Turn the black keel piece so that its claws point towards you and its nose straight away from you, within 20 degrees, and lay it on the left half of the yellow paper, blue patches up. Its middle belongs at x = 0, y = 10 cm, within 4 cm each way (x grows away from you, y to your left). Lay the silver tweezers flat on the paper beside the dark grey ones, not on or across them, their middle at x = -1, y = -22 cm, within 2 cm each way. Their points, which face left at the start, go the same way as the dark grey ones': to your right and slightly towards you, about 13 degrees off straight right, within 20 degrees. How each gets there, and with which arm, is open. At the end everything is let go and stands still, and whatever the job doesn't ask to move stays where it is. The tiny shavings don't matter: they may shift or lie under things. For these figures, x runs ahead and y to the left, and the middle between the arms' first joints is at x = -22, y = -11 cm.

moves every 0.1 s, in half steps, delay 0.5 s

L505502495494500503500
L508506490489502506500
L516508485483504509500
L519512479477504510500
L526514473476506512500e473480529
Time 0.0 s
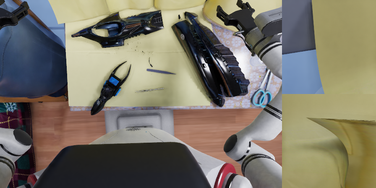C595 R572645311475557578596501529064e568608201 L412619304521560577597499475063e413604207

L527516469478506514500e478480528
L532520462478508514500
L537524457476506512500
L541526454478506512500
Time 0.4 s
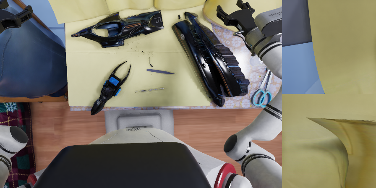C595 R572645311475557578596501529064e568608201 L415621301519570569596500473063e411603210

L542526452480508512500
L532520464485506507500e485488509
L533520466487504506500e480488503
L533526456485504509500
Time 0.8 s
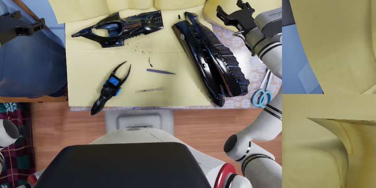C595 R572645311475557578596501529064e568608201 L422625293515582555595503470063e408600215

L537526453485506507500
L537526455485506507500e497494509
L540528452485506507500e493492509
L540530448485508507500
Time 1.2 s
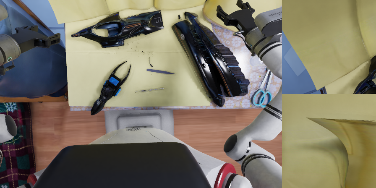C595 R572645311475557578596501529064e568608201 L430630285512589544594504466063e408598219

L526520465490506504500
L526520465490506504500
L533528456487504506500e496492513
L542532448485508507500e497490517
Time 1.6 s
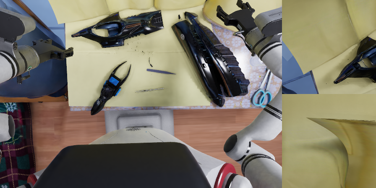C595 R572645311475557578596501529064e568608201 L438636275509594533593504463063e409598220

L525520467491508506500
L524520465490506504500
L531528454487506504500e506498511
L539532446485508505500e507494515
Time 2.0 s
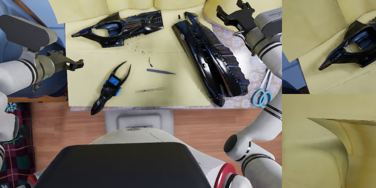C595 R572645311475557578596501529064e568608201 L444642266507597524592503460063e411598222

L524522465490508504500
L524522465492508503500
L527526459490506504500e506496513
L527524459490508504500e501490518
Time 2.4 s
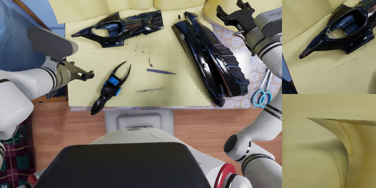C595 R572645311475557578596501529064e568608201 L451647257505599516589503455063e412598224

L517520471492508503500
L514516477494504503500
L515512481494506501500e499486520
L513510483494508501500e491478528
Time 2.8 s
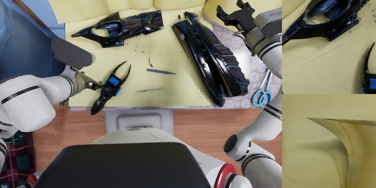C595 R572645311475557578596501529064e568608201 L457652248503600508587502451063e414598226

L506508489496508503500
L504508489498508502500
L504508489498506500500
L508506490496506501500e496482521
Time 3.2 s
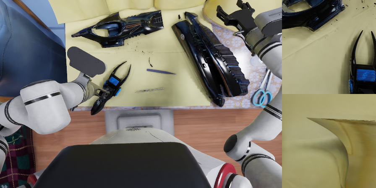C595 R572645311475557578596501529064e568608201 L460655243502600504585501447063e414597228

L507508491496506501500e494478525
L501504496
L499502496
hold
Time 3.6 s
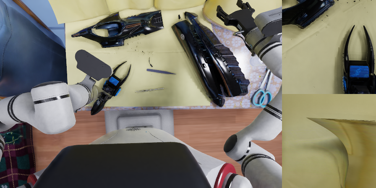C595 R572645311475557578596501529064e568608201 L462657241501600502582500442063e414594231

hold
hold
L506508497
L511514496500502502500
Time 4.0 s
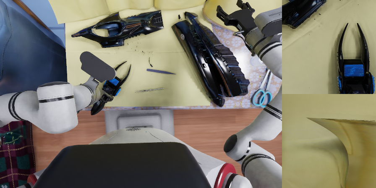C595 R572645311475557578596501529064e568608201 L463658240501600500580500440063e413592233

L517526495
L521534494
L513534496498502500500e504502501
L506530497e498498502
L500522500
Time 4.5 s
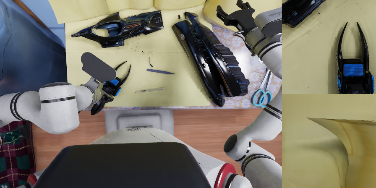C595 R572645311475557578596501529064e568608201 L463659239500600500580500440063e414593233

L498518502
L498510502500500500460
L498504500500500500460
L498502500500500500460
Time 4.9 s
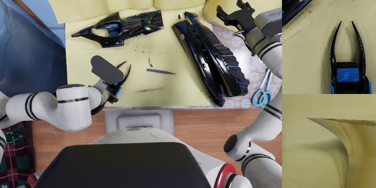C595 R572645311475557578596501529064e568608201 L467666238500600499579500439063e416594233

L498500500500502500478
L498500500500502500482
L498500500500500500482
L498500500500500500482
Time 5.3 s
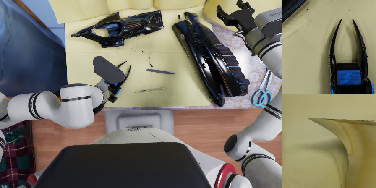C595 R572645311475557578596501529064e568608201 L467668238500600499579500439032e415594233

L498492500
L500484500
L502470500
L502460502
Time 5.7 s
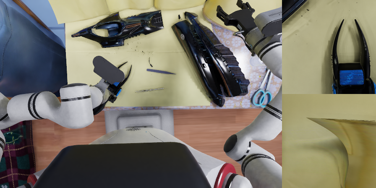C595 R572645311475557578596501529064e568608201 L467668238500600499579500438028e415594233

L502474502
L500492500
hold
hold
L491498506500508500490
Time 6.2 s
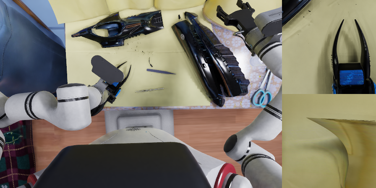C595 R572645311475557578596501529064e568608201 L466662238500600499579500438028e416593234

L480498514500516500490
L466500524502526500490
L454500530502534500490
L449498531500534500490
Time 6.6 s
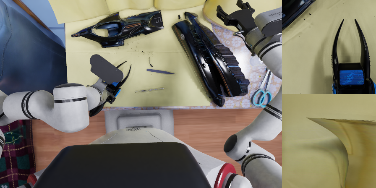C595 R572645311475557578596501529064e568608201 L466662238500600499578500438028e415592235

L449498533500534500490
L447500534500534500490
L449500531500534500490
L449500531500534500490
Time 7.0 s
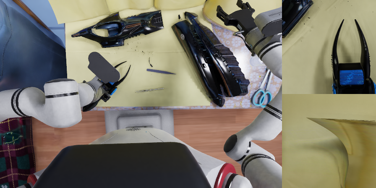C595 R572645311475557578596501529064e568608201 L460662242499600500564500424028e409588235

L453500531500532500490
L469500522500518500490
L478500514500520500490
L480500514500532500490
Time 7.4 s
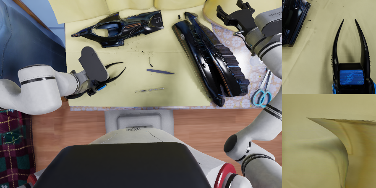C595 R572645311475557578596501529064e568608201 L449661249500600500541500409028e399580235

L484500511500538500490
L495498505500544500490
L500498500500566500490e499490504
L500500500500586500490e499488506
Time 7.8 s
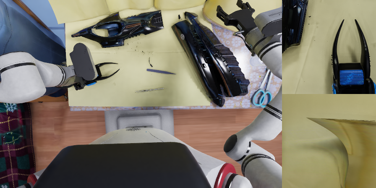C595 R572645311475557578596501529064e568608201 L443661253500600500521500402028e394575234

L502500500500590500490
L502498502500590500490
L502498502500590500490
L502498502500592500490
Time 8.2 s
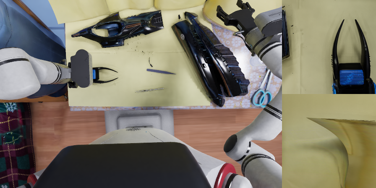C595 R572645311475557578596501529064e568608201 L440661254499600500482500402028e392571235

L502498502500572500490
L502498502500550500490e498494502
L502510502500542498490e499506496
L502518500500534498490
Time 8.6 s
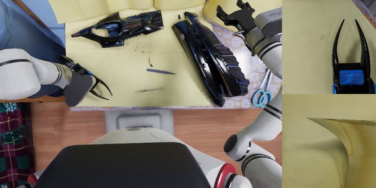C595 R572645311475557578596501529064e568608201 L440661254499600500423499436028e392567237

L500516500500520500490
L502512502502516500490
L502514502502518500490
L502512500500514500490
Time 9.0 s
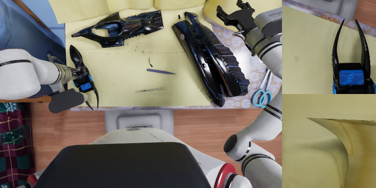C595 R572645311475557578596501529064e568608201 L441662254500600500403500477028e393565239

L502512500500512500490
L502512502500514500490
L502510502500508500490
L503508504
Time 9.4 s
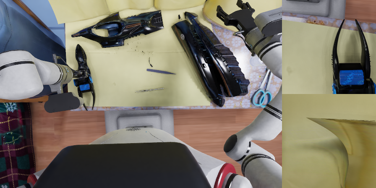C595 R572645311475557578596501529064e568608201 L440665254500600501400500492028e393566239

L502504502
hold
hold
hold
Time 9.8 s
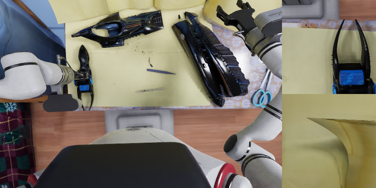C595 R572645311475557578596501529064e568608201 L440667254499600500400499499028e393567239

R495500495497496494500 L502500502500500500527
R492502489494492487500 L502500500500500500527
R485502482492486477494 L500500500500500500521
R480502479489482473494e539488493 L500500500500500500505
R475502472487480472494e549484491 L500488500
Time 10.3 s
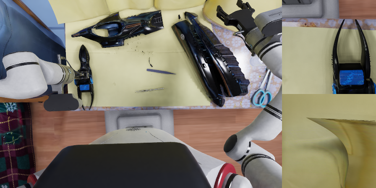C595 R572645311475557578596501529064e568608201 L440667254499600501400499499028e394567239

R482504465486480468500 L500474500
R472504458487478472495 L498454502
R462504456485476474500 L494442503
R457504453485478474495e524490508 L483444509
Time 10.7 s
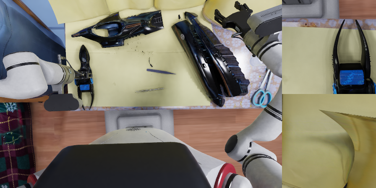C595 R568646308476564573592492538059e570607200 L441667254499600501400499499053e393566239

R455504449488478476500e524490508 L473448511
R474502466493484483500 L479466508
R474504466491484485500 L471476511
R462506456489480482500 L460474515
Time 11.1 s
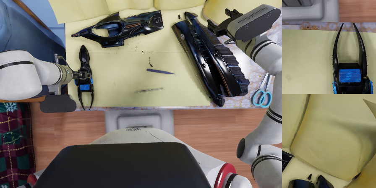C595 R562647299480576562582478553054e576606200 L441659254500600500400500499053e392562239

R468504467492484487500 L466480514
R470506467492484487494e510494523 L473486511
R460510454487478482494e508494533 L473484511
R470504467492482487500 L477488510
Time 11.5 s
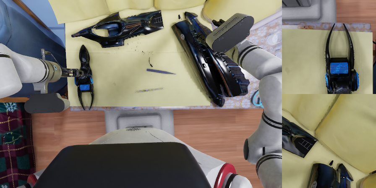C595 R555648291483583553571472565051e579604202 L436652256500600500400500501053e389555238

R471504471492484487500 L485492505e490498488
R460512456487478484500 L487492504
R464508468492482489500e502494532 L486494502
R468510469492484491495e504490534 L492498501
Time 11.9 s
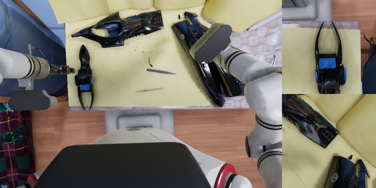C595 R546650281486589543557472577046e579604207 L429648259499600501400499500053e386551235

R462514458487476486495
R468510467490480490500
R468512467490482492500
R462518456486478488500e486488547
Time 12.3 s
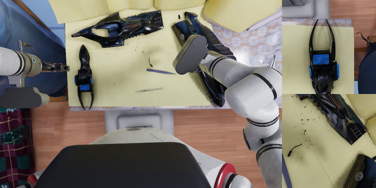C595 R540651274488593536545473585046e577604214 L427647260499600501400499500053e384550233

R466512467488482492500e496484547
R473514470490480492494
R466522457486476488494
R466516465489480494500e482488538
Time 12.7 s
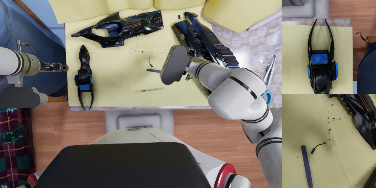C595 R534654267492596527530476592042e576602220 L427647260499600501400499500053e384549233

R466516467489480496500e487482541
R465522461484474491500
R468516469489482494500
R468516469489482496494
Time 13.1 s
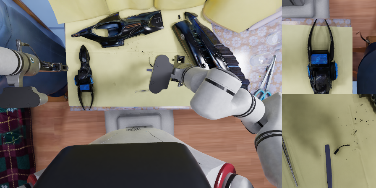C595 R526658259495598517515484598037e573601228 L426647260499600501400499499053e384549233

R470522465487480494494e480482536
R466520465487480496500e482476540
R483510485494488499500
R488508488
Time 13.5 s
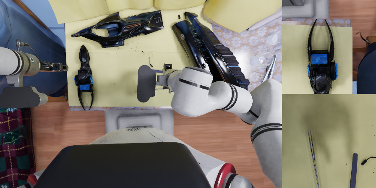C595 R519661252497600508500492600036e567598235 L426647260499600501400499499053e384549233

R487510484
R485512484e492490514
R487510486e495486519
R491506493
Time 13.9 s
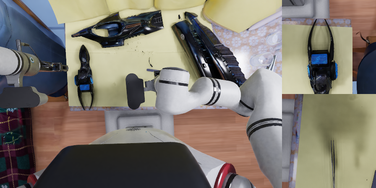C595 R514665246500600500489500599031e563597239 L426647260499600501400499499053e384549233

R493506493
R490506492
R490506492
R490506492e493488516
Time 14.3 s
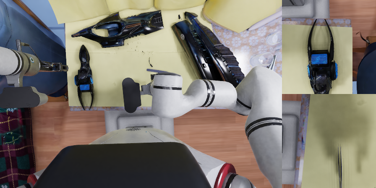C595 R511667243499600500488500599031e562596240 L426647260499600501400499499053e384549233

R495504495e497486517
hold
hold
hold
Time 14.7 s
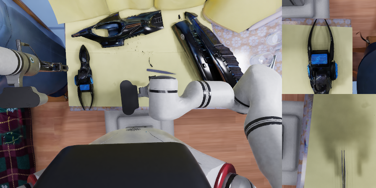C595 R510668241500600500488500599031e561595241 L426647260499600501400499499053e384549233

hold
R499506496
R497510492
R497508494
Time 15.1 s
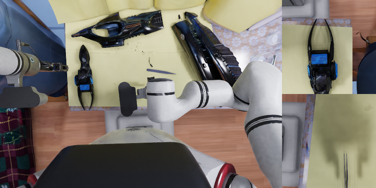C595 R509668241499600500488500599031e560594242 L426647260499600501400499499053e384549233

R495508495e496492511
R495510493e494490513
R497506496
R499508496
R497512494502500498500
R497510496e492492510
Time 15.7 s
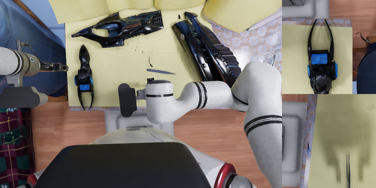C595 R509670239500600499489500599031e560594242 L426647260499600501400499499053e384549233

R495508495e496490513
R498510500
R500510500
R500508500
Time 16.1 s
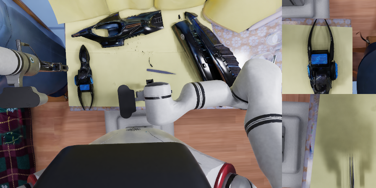C595 R508672239501600500488500599031e559593244 L426647260499600501400499499053e384549233

R500510498
R500510498e500490510
R498508498e500488512
R501506504
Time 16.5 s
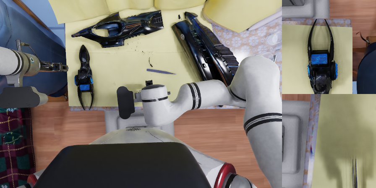C595 R508674238501600500488500599031e558592245 L426647260499600501400499499053e384549233

R500506502
R500506500
R500504500
R500504500e500490510
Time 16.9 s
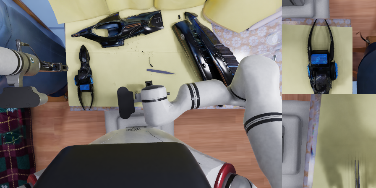C595 R508676238501600500488500599031e558592245 L426647260499600501400499499053e384549233

R500500500
hold
R500498500
hold
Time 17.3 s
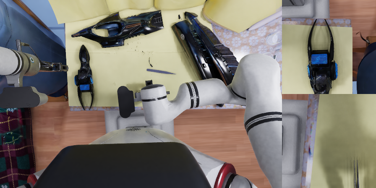C595 R508677238501600500488500599031e558591246 L426647260499600501400499499053e384549233

hold
hold
hold
R500500500500500500470
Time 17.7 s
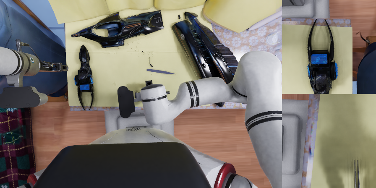C595 R508677238501600500488500599030e558590247 L426647260499600501400499499053e384549233

R500500500500500500470
R500500500500500500483
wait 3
R500490500
R500482500
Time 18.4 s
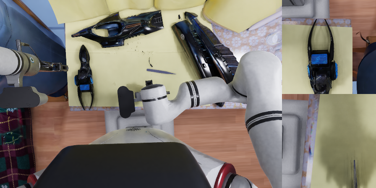C595 R508677238501600500488500599003e558590247 L426647260499600501400499499053e384549233

R500468500
R500458500
R500474500
R500492502
hold
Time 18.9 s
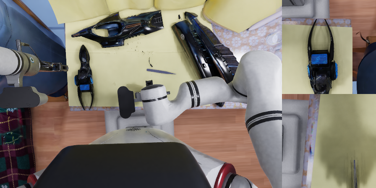C595 R508675238501600500488500599003e558589248 L426647260499600501400499499053e384549233

hold
hold
R512500512500508500498
R524500524500516500498
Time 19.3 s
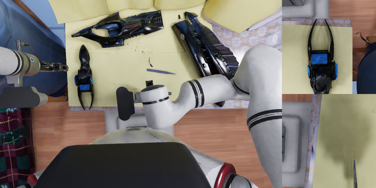C595 R508670238501600500488500599003e558588249 L426647260499600501400499499053e384549233

R541502538500526500498
R548502542500530502498
R543500537500526500498
R536500530498530500498
R529502527498534502498
R523502518500522500498
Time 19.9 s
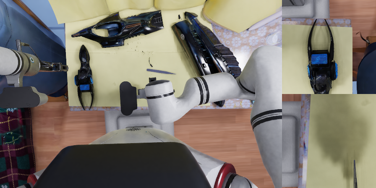C595 R512669242501600500498500600003e563587249 L426647260499600501400499499053e384549233

R509502505500530500498
R500502500500548500498
R500502498498576500498
R500502498498598500498
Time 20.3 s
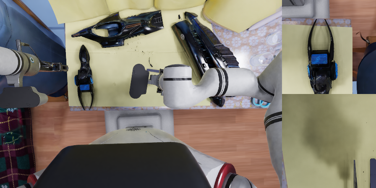C595 R520669250500600500520500598003e571586247 L426647260499600501400499499053e384549233

R502502498500604500498
R499502494500604500498e479548449
R497502494498604500498e475546450
R495502493498606500498
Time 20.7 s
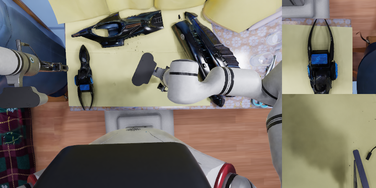C595 R521669250499600500555500584003e572589244 L426647260499600501400499499053e384549233

R499502494498606500498
R499502494498604500498
R497502494500604500498e480520469
R495502495500604500498e481516473
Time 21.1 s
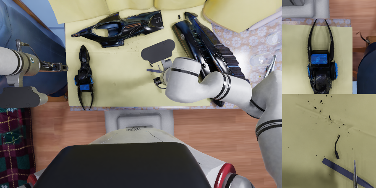C595 R521669251500600501598500519003e569597235 L426647260499600501400499499053e384549233

R500502498500602500498
R497502496500604502498
R497502494500582502498
R495500497498560502498e492504489
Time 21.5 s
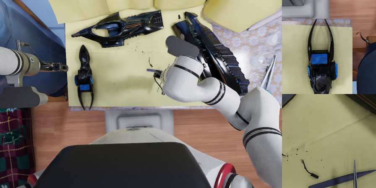C595 R521669251500600500581500441003e563604227 L426647260499600501400499499053e384549233

R498512498498544500498e506500501
R500520502500530500498
R500516498500518500498
R499516496500518500498
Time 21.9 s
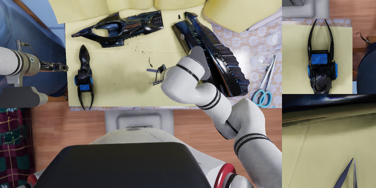C595 R521670251500600501523501403003e559607221 L426647260499600501400499499053e384549233

R498516498500522500498e518496509
R500514498500520500498e523492516
R505514503500506500498
R502516500
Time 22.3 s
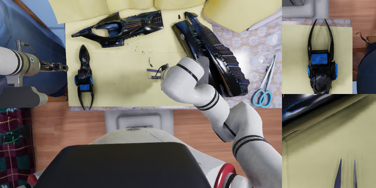C595 R521672251500600500497500400003e559607219 L426647260499600501400499499053e384549233

R500512498
R502510498e523488525
R502506498e523488525
R505502503
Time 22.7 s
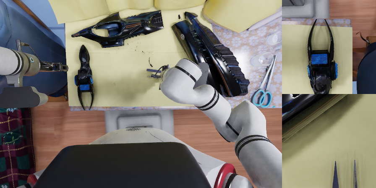C595 R521675251500600500485500401003e561607220 L426647260499600501400499499053e384549233

hold
hold
hold
R500502498500500498514
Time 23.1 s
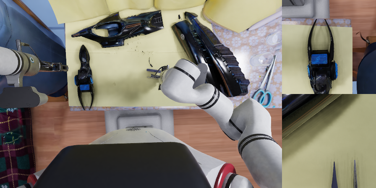C595 R520677250499600500485500401003e563606221 L426647260499600501400499499053e384549233

R500500498500500498514
R500500500500500500511
hold
hold
hold
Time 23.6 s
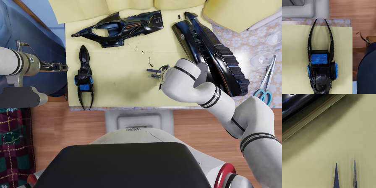C595 R521677251500600500485500401004e564605222 L426647260499600501400499499053e384549233

hold
R500488500
R500476500
R498460500
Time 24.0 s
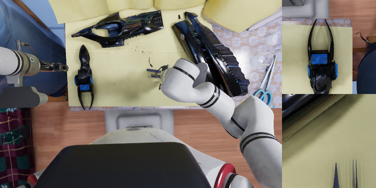C595 R521677251500600500485500401015e564605223 L426647260499600501400499499053e384549233

R498448500e509482539
R498442500e508478547
R503442504
R500456502
R498468500
R498482500e503488520
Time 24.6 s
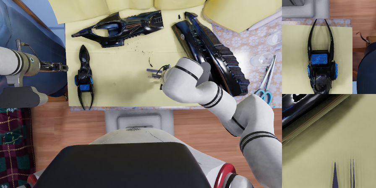C595 R520669250499600500483499401015e563604226 L426647260499600501400499499053e384549233

R498494500e507490515
hold
hold
hold
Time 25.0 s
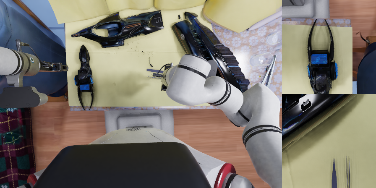C595 R521660251500600500484500401015e564601232 L426647260499600501400499499053e384549233

hold
hold
hold
hold
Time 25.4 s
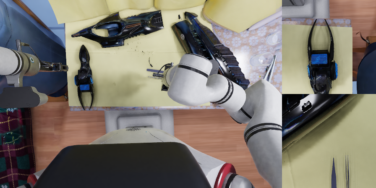C595 R521659251500600500485500401015e564600233 L426647260499600501400499499053e384549233

hold
hold
hold
hold
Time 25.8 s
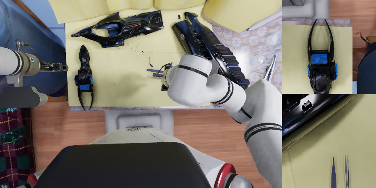C595 R521659251500600500485500401015e564600233 L426647260499600501400499499053e384549233

hold
hold
hold
hold
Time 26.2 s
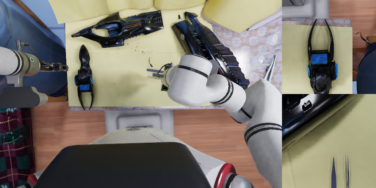C595 R521659251500600500485500401015e564600233 L426647260499600501400499499053e384549233

done
